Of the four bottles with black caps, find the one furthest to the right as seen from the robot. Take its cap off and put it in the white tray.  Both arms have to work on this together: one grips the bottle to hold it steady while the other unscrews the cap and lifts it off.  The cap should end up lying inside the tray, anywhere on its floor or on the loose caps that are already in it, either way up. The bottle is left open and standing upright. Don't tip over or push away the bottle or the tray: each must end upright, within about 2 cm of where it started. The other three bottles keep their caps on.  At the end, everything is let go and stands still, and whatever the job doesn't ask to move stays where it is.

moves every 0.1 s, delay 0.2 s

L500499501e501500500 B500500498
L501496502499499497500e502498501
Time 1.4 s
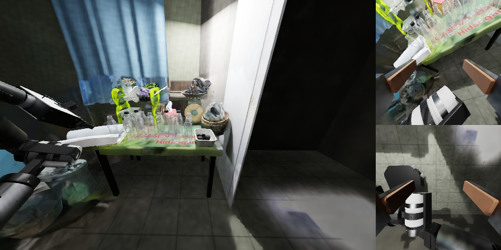C523 R636542281501600501600499499074e695519254 L391541356498565576586540469074e359561332 E500523

L502492504499498492500e504497501
L503488506499497489500e506496502
L504484508497497487500e508493502
L504481511496496484500e510492502
L504480513495495481500e511492503
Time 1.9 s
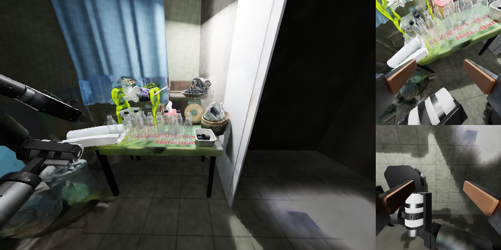C523 R636542281501600501600499499074e695519254 L392538357502566575591529471074e360560332 E500523

L505479514494496480500e513491503
L507478515493496478500e515489503
L508478516490495477500e517488503
L510480518488495477500e518486503
L513482520487496476500e519487502
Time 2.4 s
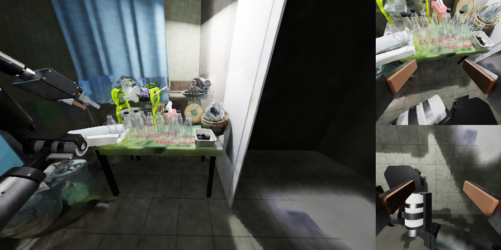C523 R636542281501600501600499499074e695519254 L394527365522569568597490478074e367555334 E500523

L515484520485497476500e521486502
L519487520482497478500e522484501
L525491520480498479500e523484500
L530495519479499481500e524485500
L535499517477501484500e525484499
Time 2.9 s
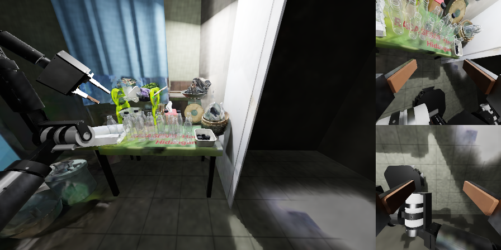C523 R636542281501600501600499498074e695519254 L404517378553570548580441499074e379547335 E500523

L542503513476502486500e525484498
L548507509475502489500e526485497
L553510504474503493500e526484496
L558513497475505496500e526485495
L560516491476506498500e527487494
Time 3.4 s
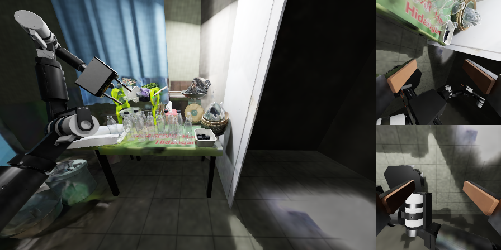C523 R636542281501600501600499498074e695519254 L426519386572568514562428531074e393539334 E500523

L562519485476506501500e526487493
L562520477478507504500e525487492
L560522471480508507500e524488492
L557523466481508509500e523488491
L553522461483508509500e523491491
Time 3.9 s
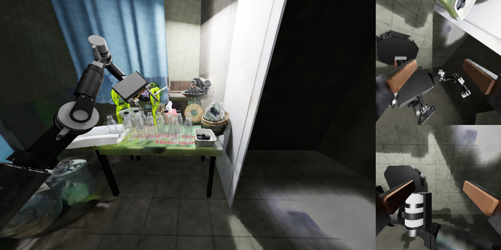C523 R636542281501600501600499498074e695519254 L460530378570566474568449553074e408532331 E500523

L548522459486508510500e521493492
L540524460488508512500e519492491
L534521460490508511500e518494493
L530519461492507510500e513494494
L525516464493506509500e510493494
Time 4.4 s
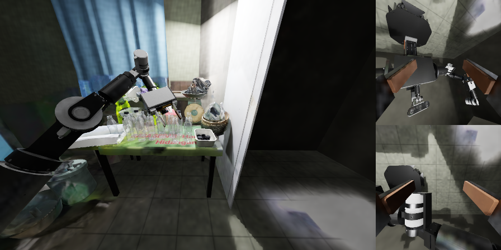C523 R636542281501600501600499498074e695519254 L485542358553567448581477554074e419527326 E500523

L518514469495506508500e510496495
L513510475497505506500e508496495
L508507483498503504500e505496496
L504504491499501503500e503498498
L502501497e502500499
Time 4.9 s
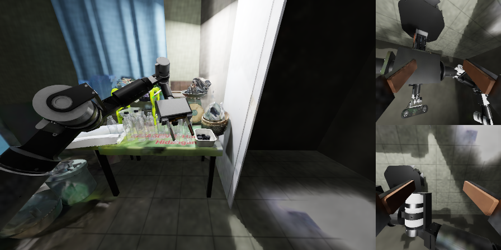C523 R636542281501600501600499499074e695519254 L497551340534567434589498545074e425525323 E500523

L500499499
hold
hold
hold
hold
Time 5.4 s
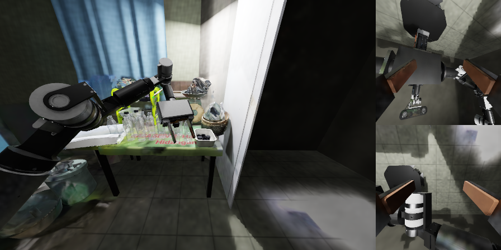C523 R636542281501600501600499498074e695518255 L498552338533567434590500545074e425524323 E500523

R497498501e498497501
R490494503498500500500e493490505
R480488506496500501500e486480509
R470483509495500501500e478472513
R461480512495501500500e469465516
R452479515494502500500e461460517
R444480517493503500500e453458518
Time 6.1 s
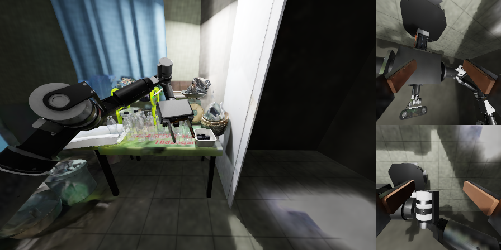C523 R625536284500600494600500498074e686509259 L498552338533567434590500545074e425524323 E500523

R438482519494505499500e445458518
R431485521495506499500e437459516
R427489523496507499500e431462514
R425494525498508498500e426467512
R423499526500509498500e422473509
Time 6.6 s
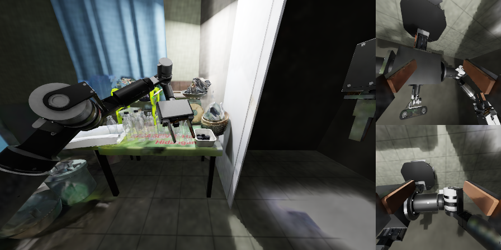C523 R595527294498599484600500490074e662488268 L498552338533567434590500545074e425524323 E500523

R424503526502509498500e422480505
R428507525504509497500e422486502
R432510524505508498500e426493499
R437512522506506498500e432498497
R444513520507505498500e438502496
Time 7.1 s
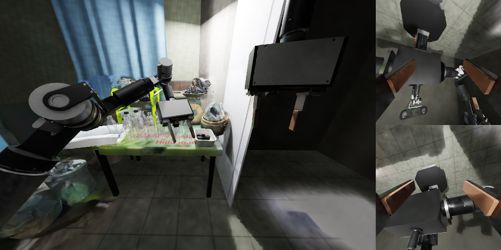C523 R549528310498599487596498472074e617476271 L498552338533567434590500545074e425524323 E500523

R453513516506504499500e449505494
R462510512505503499500e459506495
R472508509505502499500e470505496
R485505505503501499500e483503497
R495501501e494501499
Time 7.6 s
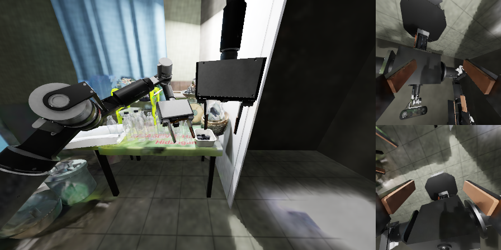C523 R523534319499600498593500464074e588477269 L498552338533567434590500545074e425524323 E500523

hold
hold
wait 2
R500500500500514500500 L500493501499500500487
R500500500500528500500 L500488501499500500487
R500499500500529500500 L502488501500500499495
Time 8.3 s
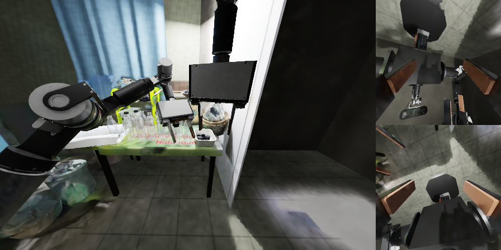C523 R520535320500600500591500459074e584477269 L498551338533567434590500545070e426524323 E500523

R500499500500518500500e505493502 L502491501
R500500500500519500500e508485504 L502492501
R500498499500528500500 L500486501
R501498500500529500500 L500484501e504485499
R501498500500519500500 L500490501
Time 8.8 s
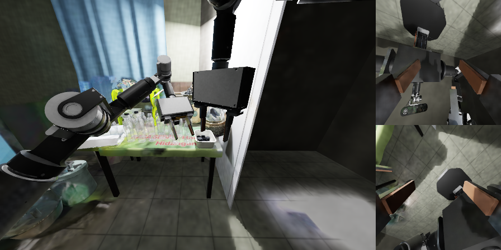C523 R520539320500600500561500420074e584477268 L498549339533567433590500544062e431529323 E500523

R501498500500519500500e505487503 L500490501
R500499500500527500500e505483503 L501487501
R501497499500529500500 L500485501
R501498500500519499500 L500490501
R500500500500519499500e501484502 L501490501e500486501
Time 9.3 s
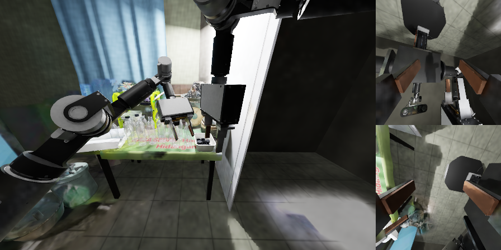C523 R520545320499600500521500402074e584477266 L498550339533567433590500544062e431529323 E500523

R500498500500526500500e503482502 L500486501
R501497500500524500500 L500487501
R501498500500521500500 L500489501
R500500500500519500500e502485502 L501491501e500487501
R501498500500518500500e505491505 L501490500
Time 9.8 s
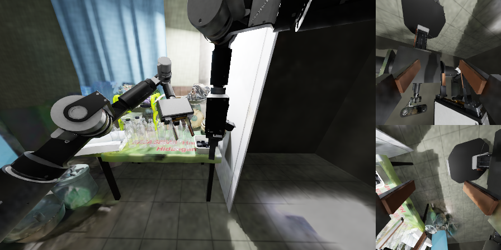C523 R520552320500600500471500404074e583476264 L498551340533567433590500545062e432530323 E500523

R500498499500516500500 L500491500
R500499500500514500500 L500492501
R500498500500513500500e503490505 L500492501
R500500500500512500500e506493508 L501494501
R500498499500509500500 L500495500
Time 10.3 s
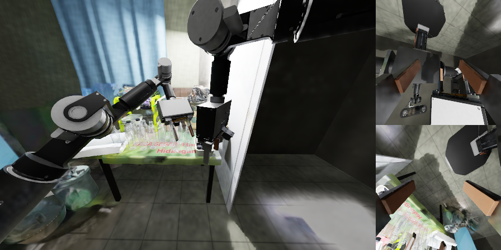C523 R520557320500600500442500419074e583476264 L499552340533567433590500544062e432531323 E500523

R500499500500508500500 L500496500
R500499500500509500500e505494508 L500495501
R500500500500508500500e507494510 L501496501e499492500
R500498499499507500500 L500495500
R500499500500507500500 L500496500
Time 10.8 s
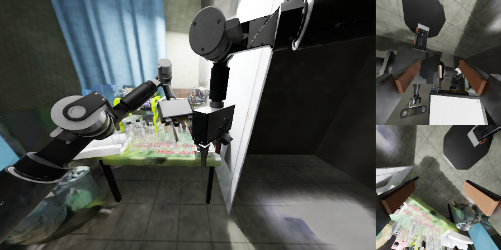C523 R520560320500600500427500431074e585477266 L499552340533567433590500544062e432532323 E500523

R500500500500506500500 L500497500
R501500500500505500500e508499510 L500497500e499495499
R500499500500505500500e510499513 L500497501e499495499
R499498499499505500500 L500497501
R500500500500505500500 L500497500
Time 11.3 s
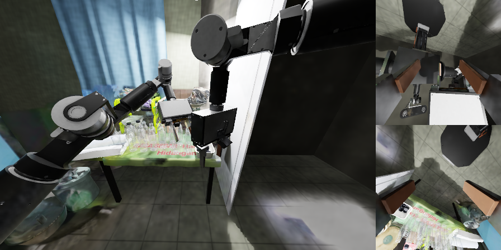C523 R520562320500600500420500441074e586477268 L499552340533567433590500544062e432532324 E500523

R500500500500505500500e505496506 L500497500
R500499500500505500500e506497509 L501497500e499494500
R500498500500504500500 L500496500
R500500500500504500500 L500497500
R500500500500505500500 L500498501
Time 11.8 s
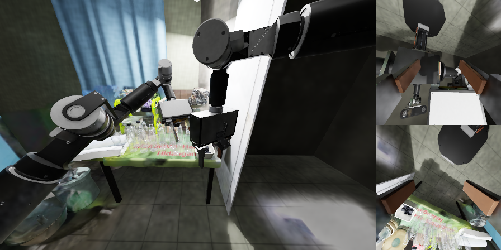C523 R520563320500600500414500449074e588477271 L499552340533567433590500544062e432532324 E500523

R500499500500505500500e505496508 L501498501e497491500
R500499500500503500500e508496511 L501498500e497490500
R500498499 L499498500
hold
hold
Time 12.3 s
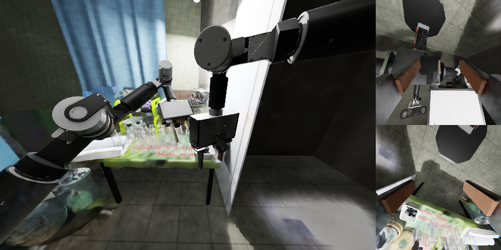C523 R520565320500600500411500455074e589478274 L499553340533567433590500544062e432532324 E500523

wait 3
B505502499
B510503499
B514505498
B518506498
B519507498
B519507497
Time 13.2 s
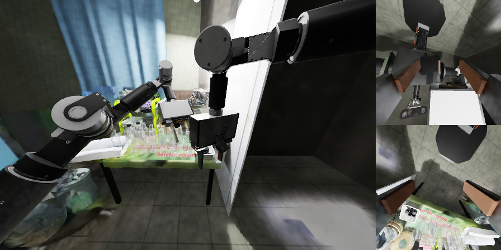C523 R520565320500600500411500455074e590478274 L499554340533567433590500544062e431531324 E500523

B519507497
B519507497
B519507497
B519507498
B519507498
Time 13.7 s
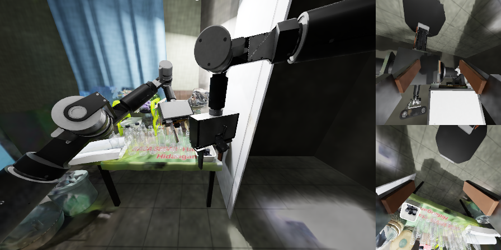C523 R520565320500600500411500455074e590478274 L499554340533567433590500544062e431531324 E500523

B519507498
B519507497
B519507497
B519507497
B520507498
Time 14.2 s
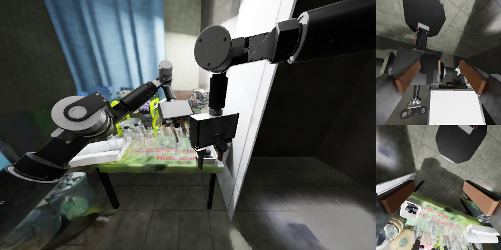C523 R520565320500600500411500455074e590478274 L499554340533567433590500544062e431531324 E500523

B520507498
B520507498
B519507497
B519507497
B519507497
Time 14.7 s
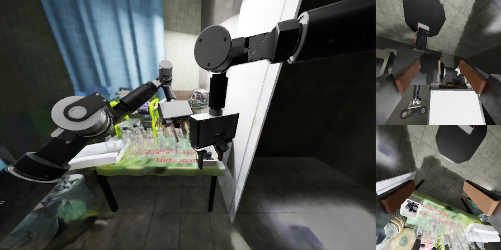C523 R520565320500600500411500455074e590478274 L499554340533567433590500544062e431531324 E500523

B519507497
B519507497
B519507498
B519507498
B519507498
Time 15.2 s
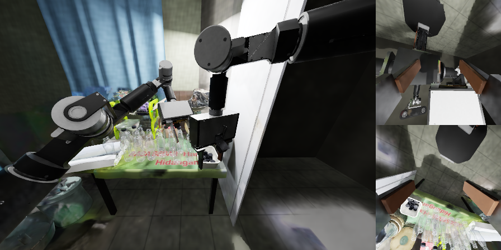C523 R520565320500600500411500455074e590478274 L499554340533567433590500544062e431531324 E500523

B519507497
B519507497
B519507497
B519507497
B519507498
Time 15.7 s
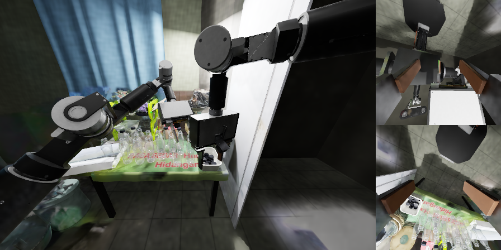C523 R520565320500600500411500455074e590478274 L499554340533567433590500544062e431531324 E500523

B519507498
B519507498
B520507497
B520507497
B520507497
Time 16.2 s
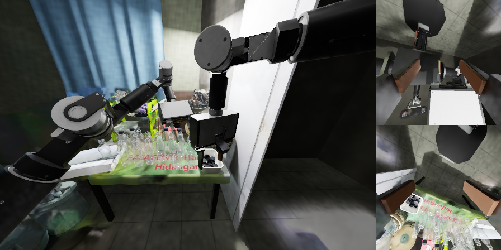C523 R520565320500600500411500455074e590478274 L499554340533567433590500544062e431531324 E500523

B519507497
B519507497
B519507498
B519507498
B519507498
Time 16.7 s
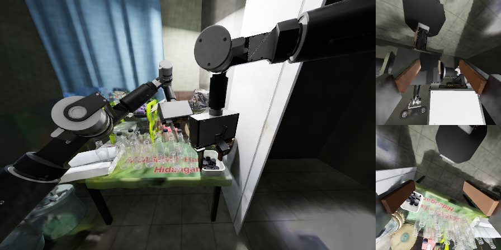C523 R520565320500600500411500455074e590478274 L499554340533567433590500544062e431531324 E500523

B519507497
B519507497
B519507497
B519507497
B519507498
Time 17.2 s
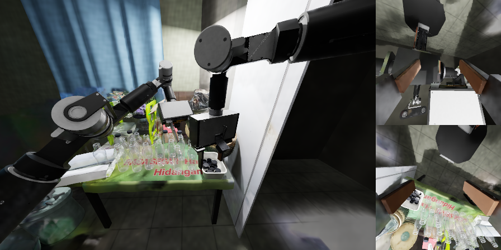C523 R520565320500600500411500455074e590478274 L499554340533567433590500544062e431531324 E500523

B519507498
B519507498
B519507497
B519507497
B519507497
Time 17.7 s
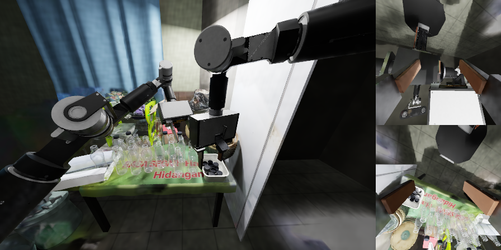C523 R520565320500600500411500455074e590478274 L499554340533567433590500544062e431531324 E500523

B520507497
B520507498
B520507498
B519507498
B519507497
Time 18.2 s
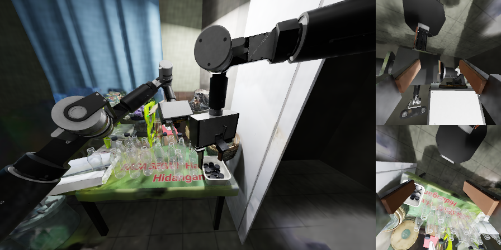C523 R520565320500600500411500455074e590478274 L499554340533567433590500544062e431531324 E500523

B519507497
B519507497
B519507498
B519507498
B519507497
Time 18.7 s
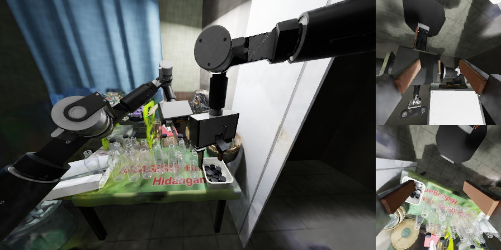C523 R520565320500600500411500455074e590478274 L499554340533567433590500544062e431531324 E500523

B519507497
B519507497
B519507498
B519507498
B519507497
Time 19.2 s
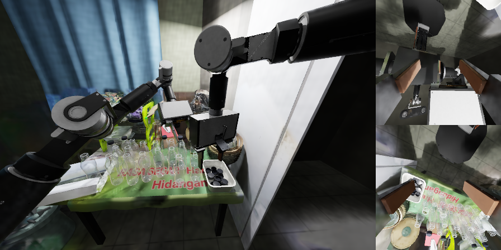C523 R520565320500600500411500455074e590478274 L499554340533567433590500544062e431531324 E500523

B519507497
B519507497
B519507497
B519507498
B520507498
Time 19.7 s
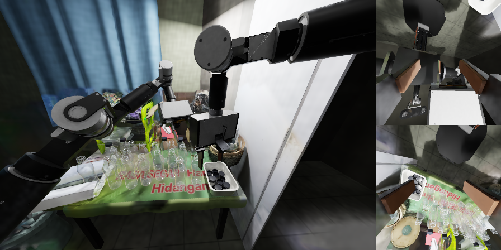C523 R520565320500600500411500455074e590478274 L499554340533567433590500544062e431531324 E500523

B520507498
B520507497
B519507497
B519507497
B519507497
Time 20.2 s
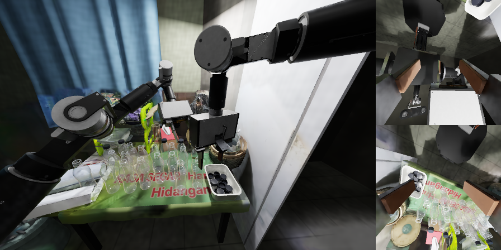C523 R520565320500600500411500455074e590478274 L499554340533567433590500544062e431531324 E500523

B519507497
B519508498
B519508498
B519508498
B519507497
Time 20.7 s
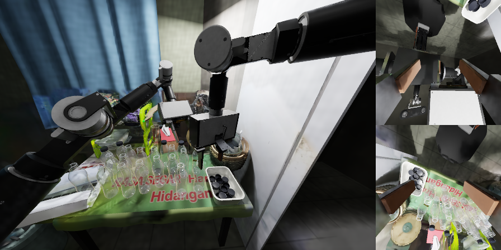C523 R520565320500600500411500455074e590478274 L499554340533567433590500544061e431531324 E500523

B519507497
B519507497
B519507497
B519507497
B519507498
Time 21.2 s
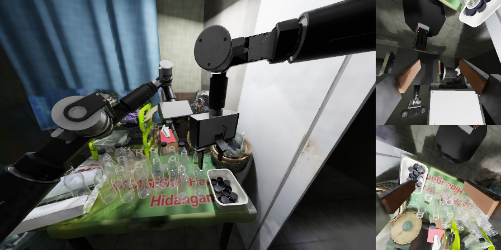C523 R520565320500600500411500455074e590478274 L499554340533567433590500544061e431531324 E500523

B519507498
B519507498
B519507497
B519507497
B519507497
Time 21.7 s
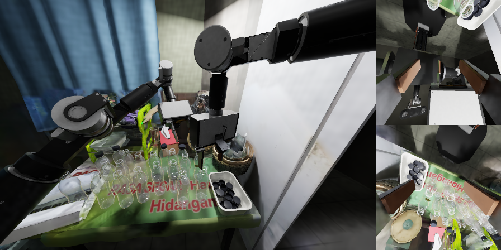C523 R520565320500600500411500455074e590478274 L499554340533567433590500544061e431531324 E500523

B519507498
B519507498
B519507497
B520507497
B520507497
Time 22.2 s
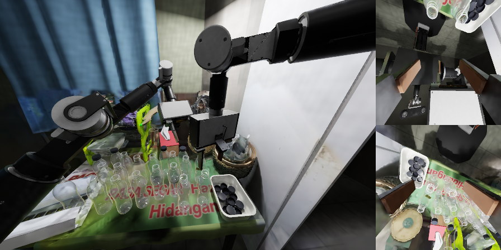C523 R520565320500600500411500455074e590478274 L499554340533567433590500544061e431531324 E500523

B520507497
B519507498
B519507498
B519507497
B519507497
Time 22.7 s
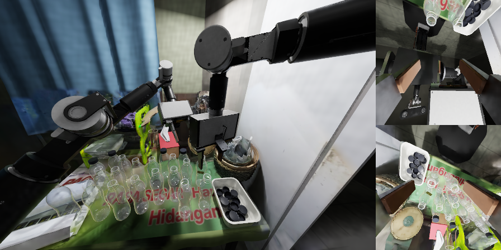C523 R520565320500600500411500455074e590478274 L499554340533567433590500544061e431531324 E500523

B519507497
B519507498
B519508498
B519508498
B519507497
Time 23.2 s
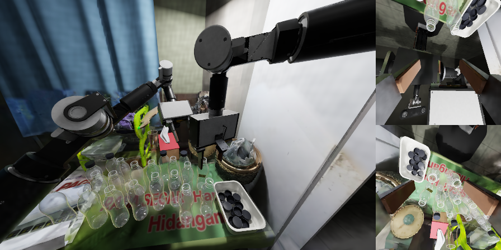C523 R520565320500600500411500455074e590478274 L499554340533567433590500544061e431531324 E500523

B519507497
B519507497
B519507497
B519507498
B519507498
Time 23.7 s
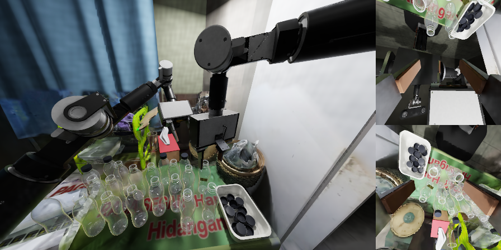C523 R520565320500600500411500455074e590478274 L499554340533567433590500544061e431531324 E500523

B519507497
B519507497
B519507497
B519507497
B519507498
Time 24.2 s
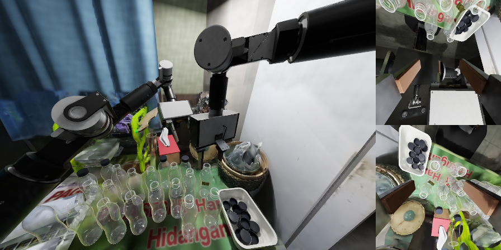C523 R520565320500600500411500455074e590478274 L499554340533567433590500544061e431531324 E500523

B519507498
B519507498
B519507497
B519508497
B519508497
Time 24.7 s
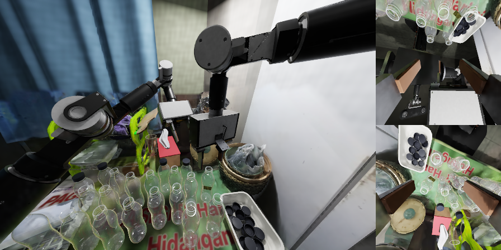C523 R520565320500600500411500455074e590478274 L499554340533567433590500544061e431531324 E500523

B520508497
B520507498
B519507498
B519507498
B514505498
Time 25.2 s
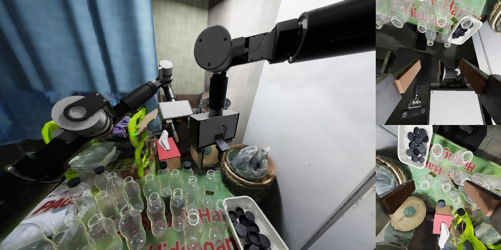C523 R520565320500600500411500455074e590478273 L499554340533567433590500544061e431531323 E500523

B510504499
B505503499
hold
hold
hold
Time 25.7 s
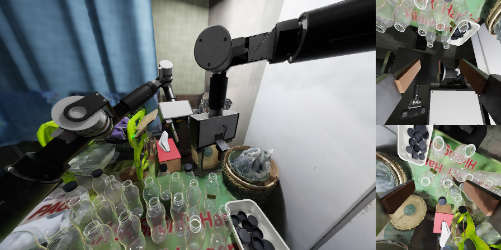C523 R520565320500600500411500455074e590478274 L499554340533567433590500544061e431531324 E499525

hold
E425627
E425627
E471581
E497521
hold
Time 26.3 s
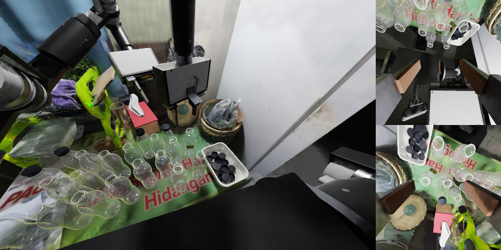C546 R498559319500600500425500434074e577472292 L473548333549567444575500566061e412525300 E486544

hold
L500504502e501504501
L499516505498499501500e497510504
L499531508497499501500e491516508
L501542509497499500500e485520509
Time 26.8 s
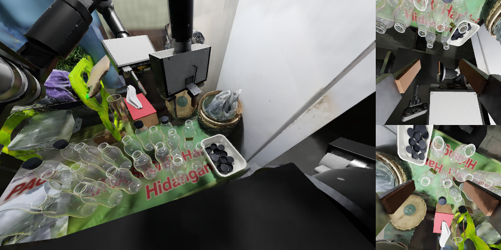C548 R498559318500600500425500434074e577472292 L472549334549567444575501566061e411526300 E485548

L501549508e483523510
L501549505499501500500e484527510
L502546503501502500500e489529509
L504540503502502499500e487528508
Re500496500 L503530502502502499500e488527507
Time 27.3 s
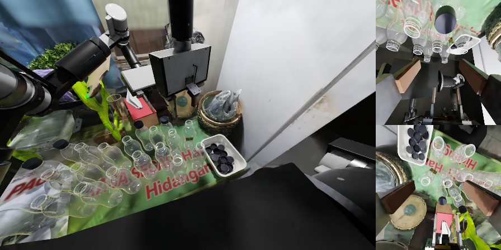C548 R498558318500600500425500434074e577471292 L473573338549566443574503567061e404536304 E485548

R501498500 L501516501e490522506
L500505500e493520505
Le494518504
Le494517504
Le493517504
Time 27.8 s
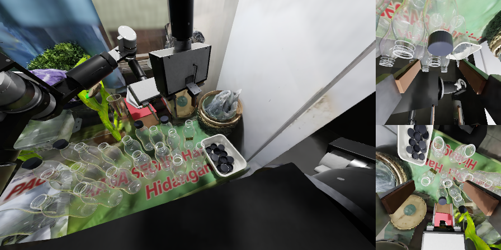C548 R498558318500600500425500434074e577471292 L474584339548567443576501565061e401541306 E485548

Le493516504
Le493516504
Le493516504
L500506501501498500500
L500512502501497500500
L498511502500498500500
L499511501e497492498
L500511500e501490497
L499510501
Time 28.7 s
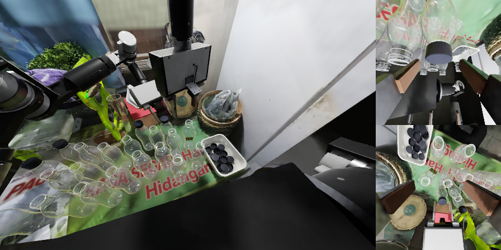C548 R498558318500600500425500434074e577471292 L474588339551567445574500568061e398541306 E485548

L499509500
L500509500
L500507500e503492498
L500505500e504490497
L499505500
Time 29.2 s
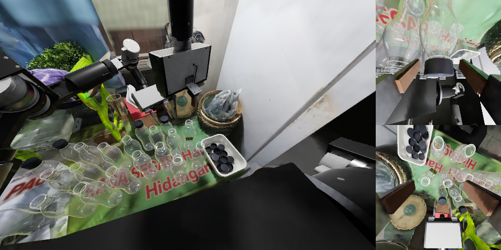C548 R498558318500600500425500434074e577471292 L474593339551567445574500568061e398540305 E485548

L500506500
L500505500
L500504500
L500504500
L500504500
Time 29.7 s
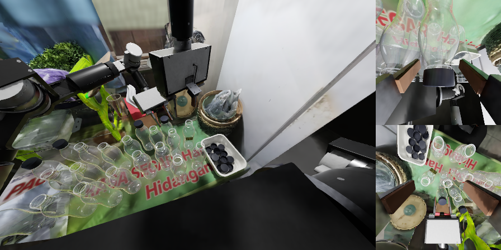C548 R498558318500600500425500434074e577471292 L474596339550567445574500568061e399539305 E485548

L499504500e501496499
L500503500e501495499
L500502500
L500502500
L500503500
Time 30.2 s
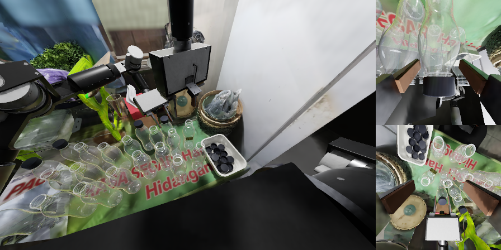C548 R498558318500600500425500434074e577471292 L474598339550567445574500568061e400539305 E485548

L500503500
L500502500
L500502500
L500503500
L499503500
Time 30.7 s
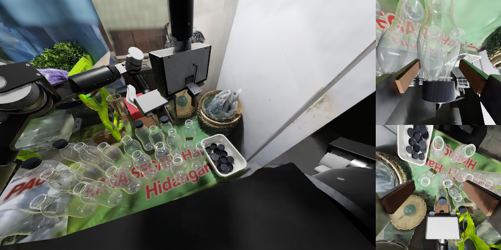C548 R498558318500600500425500434074e577471292 L474599340550567445574500568061e400539305 E485548

L499502500
L500502500
L500502500
hold
hold
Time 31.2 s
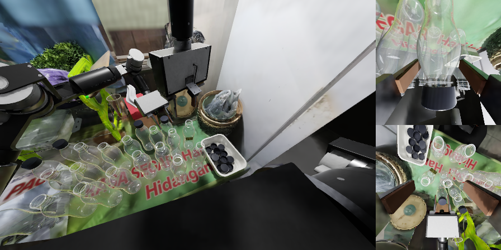C548 R498558318500600500425500434074e577471292 L474600339550567445574500568061e400540305 E485548

hold
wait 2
R500499500500500500493 L500500500500500500493
R500499500500500500493 L500500500500500500493
R500500500500500500486 L500500500500500500486
R500500500500500500486 L500500500500500500486
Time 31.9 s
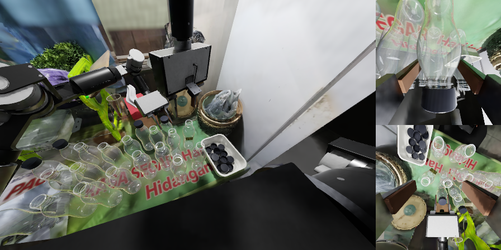C548 R498558318500600500425500434069e577471292 L474601339550567445574500568056e400540305 E485548

R500499500500500500492 L500500500500500500486
L500500500500500500493
L500500500500500500493
L500499500500500500493
hold
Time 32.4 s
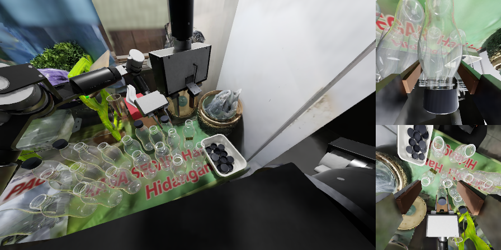C548 R498558318500600500425500434054e577471292 L474601339550567445574500568050e400540305 E485548

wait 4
R494504506e494504508
R478516521501499500500e480517528
R462532535501497499500e465535548
R453546539e456550556
R453552536e457557551
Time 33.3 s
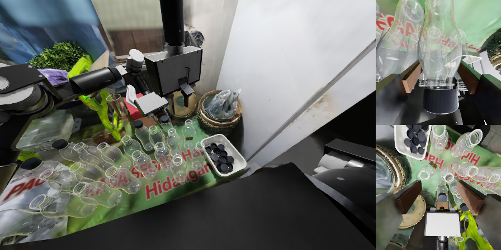C548 R491563326500600502426501432053e571477300 L474601339550567445574500568050e400540305 E485548

R462549527498500501500e466552540
R477534515e480535523
R492513504e492514508
R499502500
hold
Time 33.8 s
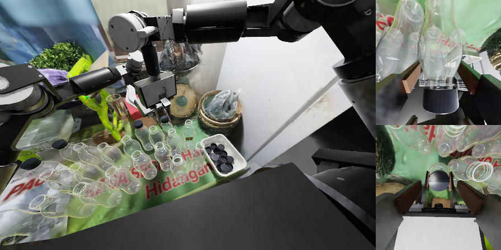C548 R473584340500600501427500432053e554500320 L474601339550567445574500568050e400540305 E485548

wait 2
R500507500e499502502
R501519500e500505505
R503521499e500505506
R502510499e500502503
hold
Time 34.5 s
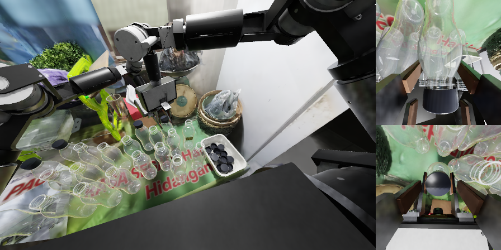C548 R472588340500600501427500432053e554502322 L474601339550567445574500568050e400540305 E485548

hold
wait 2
R500499500500500500495
R500499500500500500495
R500500500500500500489
R500500500500500500489
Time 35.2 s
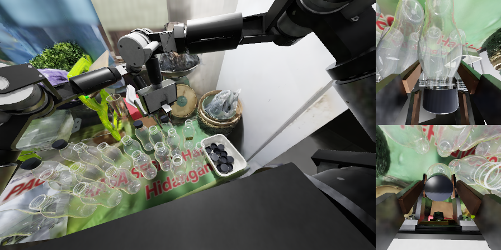C548 R473591340500600500427500432050e554502323 L474601339550567445574500568050e400540305 E485548

R500499500500500500489
R500499500500500500489
R500500500500500500489
R500500500500500500495
R500500500500500500495
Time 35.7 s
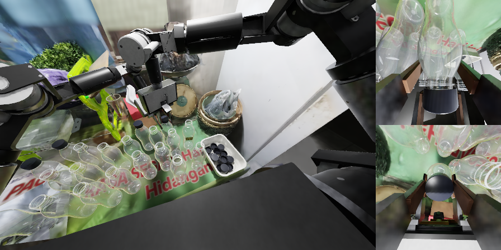C548 R473591340500600500427500432040e555502323 L474601339550567445574500568050e400540305 E485548

R500499500500479500495
R500499500500458500505
R499499500499455500500
R500499500499455500500e504518518
R499499500500455500500e504518519
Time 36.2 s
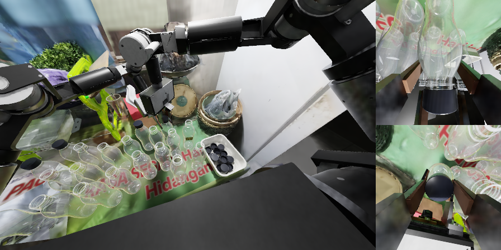C548 R473591340500600501454501411040e555504325 L474601339550567445574500568050e400540305 E485548

R499499499500455500500
R499499498499455500500
R499498499499455500500
R499499499500454501500
R499499499500454501500e502515511
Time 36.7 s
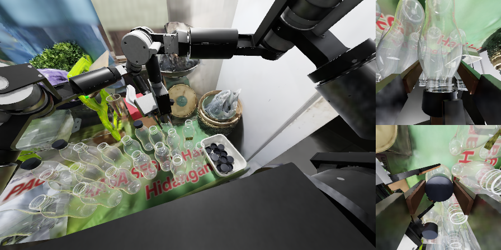C548 R473590341501600500550500413040e556513333 L474601339550567445574500568050e400540305 E485548

R500499499499455500500e500516510
R499500498499455500500
R500494499500476500500
R500488499500497500500
R499492499
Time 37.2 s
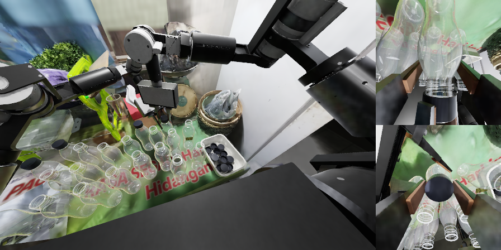C548 R473589341500600500598500479040e557518337 L474601339550567445574500568050e400540305 E485548

R500492499
R500488500
R500486500e497500498
R500486500e498500499
R499487500
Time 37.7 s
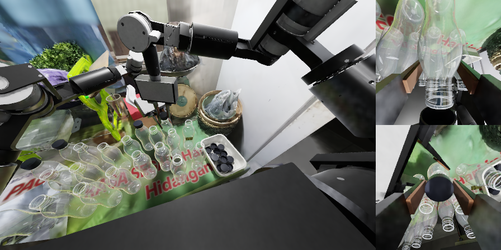C548 R473583340500600500598500481040e556516335 L474601339550567445574500568050e400540305 E485548

R500487500
R500493500
hold
hold
hold
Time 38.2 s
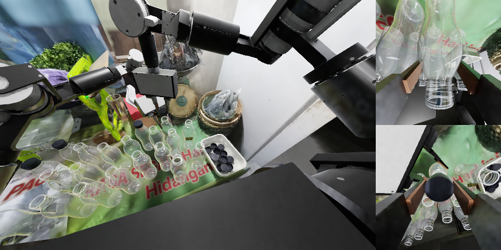C548 R473578340500600500598500480040e556515334 L474601339550567445574500568050e400540305 E485548

R501499499e500498499
R504499495501499499500e502491495
R510499491502499497500e505481490
R517498489503500496500e508473486
R524499488504501495500e512466481
R533501488504503493500e515461475
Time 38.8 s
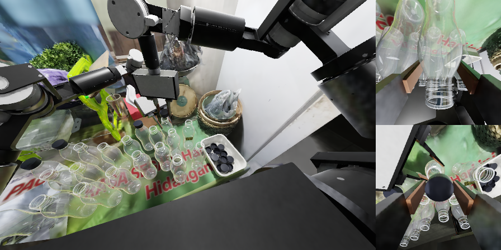C548 R476578337502600502598498482040e558509331 L474601339550567445574500568050e400540305 E485548

R542503489504507492500e517458469
R550503491504510492500e520456464
R558502493503514492500e522457458
R562500496503518493500e524458453
R564497497503521495500e525462450
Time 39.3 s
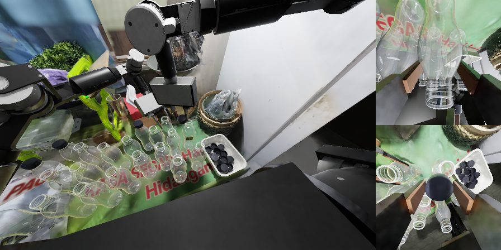C548 R498580330517598506594486469040e567488315 L474601339550567445574500568050e400540305 E485548

R563495496503525498500e526466448
R560493496503527501500e525471446
R554491495503526503500e523477448
R546490495504525504500e521482451
R538491496503523505500e518487457
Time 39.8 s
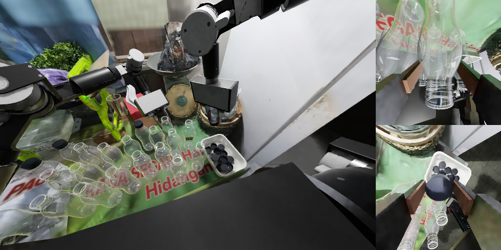C548 R532578327522598500570484430040e580470288 L474601339550567445574500568050e400540305 E485548

R529493497503519506500e515491465
R520494498503514505500e511495473
R512496498501508502500e506497485
R504498499500503501500e502499496
R501499500
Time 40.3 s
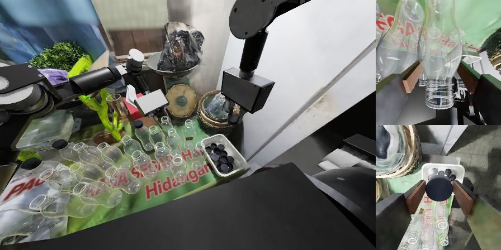C548 R548575325513599499542494410040e588464269 L474601339550567445574500568050e400540305 E485548

hold
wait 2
R500507503501501499500e496501504
R500524510e488503515
R501545516502502498500e480507529
R503562517502502497500e473512540
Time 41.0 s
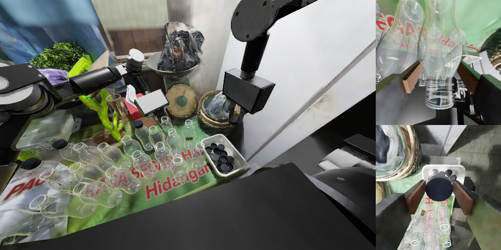C548 R548578326512599500540495409040e587464270 L474601339550567445574500568050e400540305 E485548

R503572512e469517545
R504576503e468521547
R504572493499499500500e470524543
R503562486497498501500e473524536
R502547484496498501500e479520528
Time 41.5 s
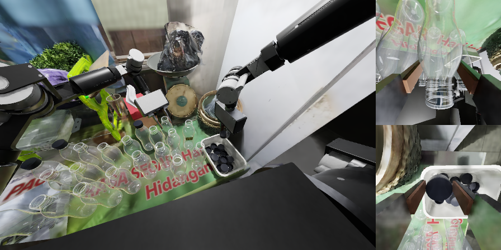C548 R549610333514599502538497408040e574471289 L474601339550567445574500568050e400540305 E485548

R502528488e488513517
R502510494e496504506
hold
hold
hold
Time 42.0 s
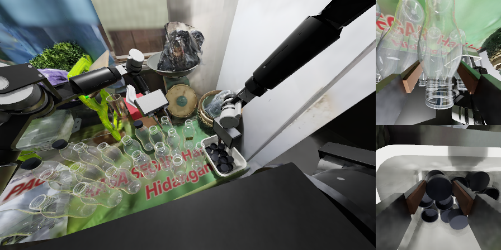C548 R550631327512599499541494409040e565480301 L474601339550567445574500568050e400540305 E485548

hold
R500499500500500500514 L500500500500500500514
R500499500500500500510 L500500500500500500512
hold
hold
hold
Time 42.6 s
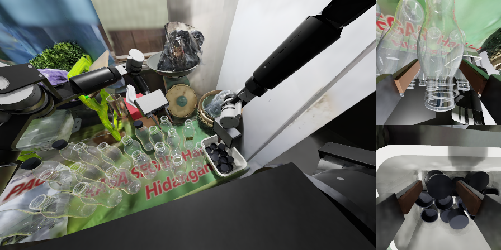C548 R550631327512599499541494409050e565480301 L474601340550567445574500568062e400540305 E485548

hold
hold
R500495500 L500494500
R500489500 L500488500
R499488501e518493503 L500486500
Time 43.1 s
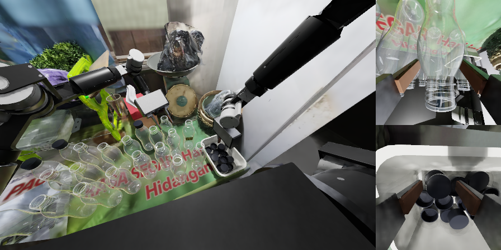C548 R549631327512599499541494409050e565480301 L474601340550567445574500568062e400540305 E485548

R499488501e519494505 L500486500
R499488500 L501485500
R499488500 L501485500
R500489500 L500488501
R500489500e516495503 L500488501
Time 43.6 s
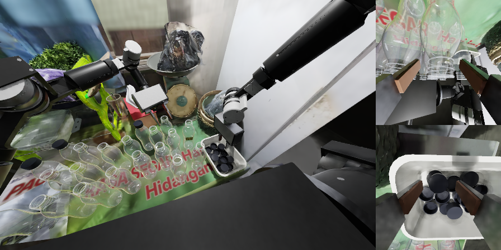C548 R550624327513599499541494409050e573476301 L474593339550567445574500568062e400537304 E485548

R499488500e518496504 L500486500
R499488500 L500486500
R499488501 L501486500
R499488501 L501486500
R500487500 L500486500
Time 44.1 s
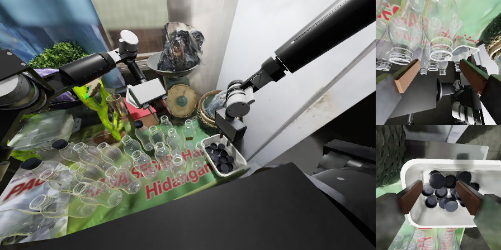C548 R550618327513599499541494409050e580474301 L474586339550567445574500568062e402534304 E485548

R500487500 L500486500
R499490501e513498502 L500489500
R499496501e509500504 L501495500
hold
hold
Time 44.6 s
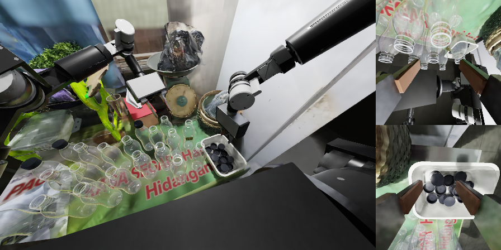C548 R550612327513599499541494409050e585472300 L474580339550567445574500568062e403533303 E485548

hold
hold
hold
hold
hold
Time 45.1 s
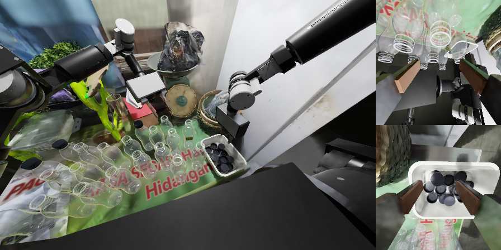C548 R550612327512599499541494409050e586472300 L474580339550567445574500568062e403533303 E485548

hold
hold
hold
hold
hold
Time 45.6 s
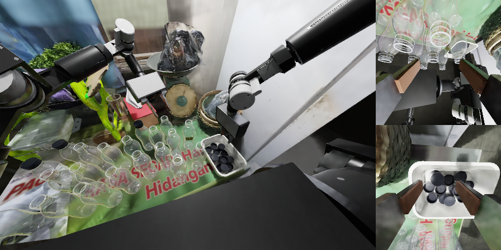C548 R550612327512599499541494409050e586472300 L474580339550567445574500568062e403533303 E485548

hold
hold
hold
hold
hold
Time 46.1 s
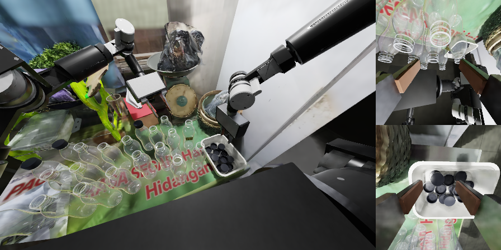C548 R550612327512599499541494409050e586472300 L474580339550567445574500568062e403533303 E485548

done
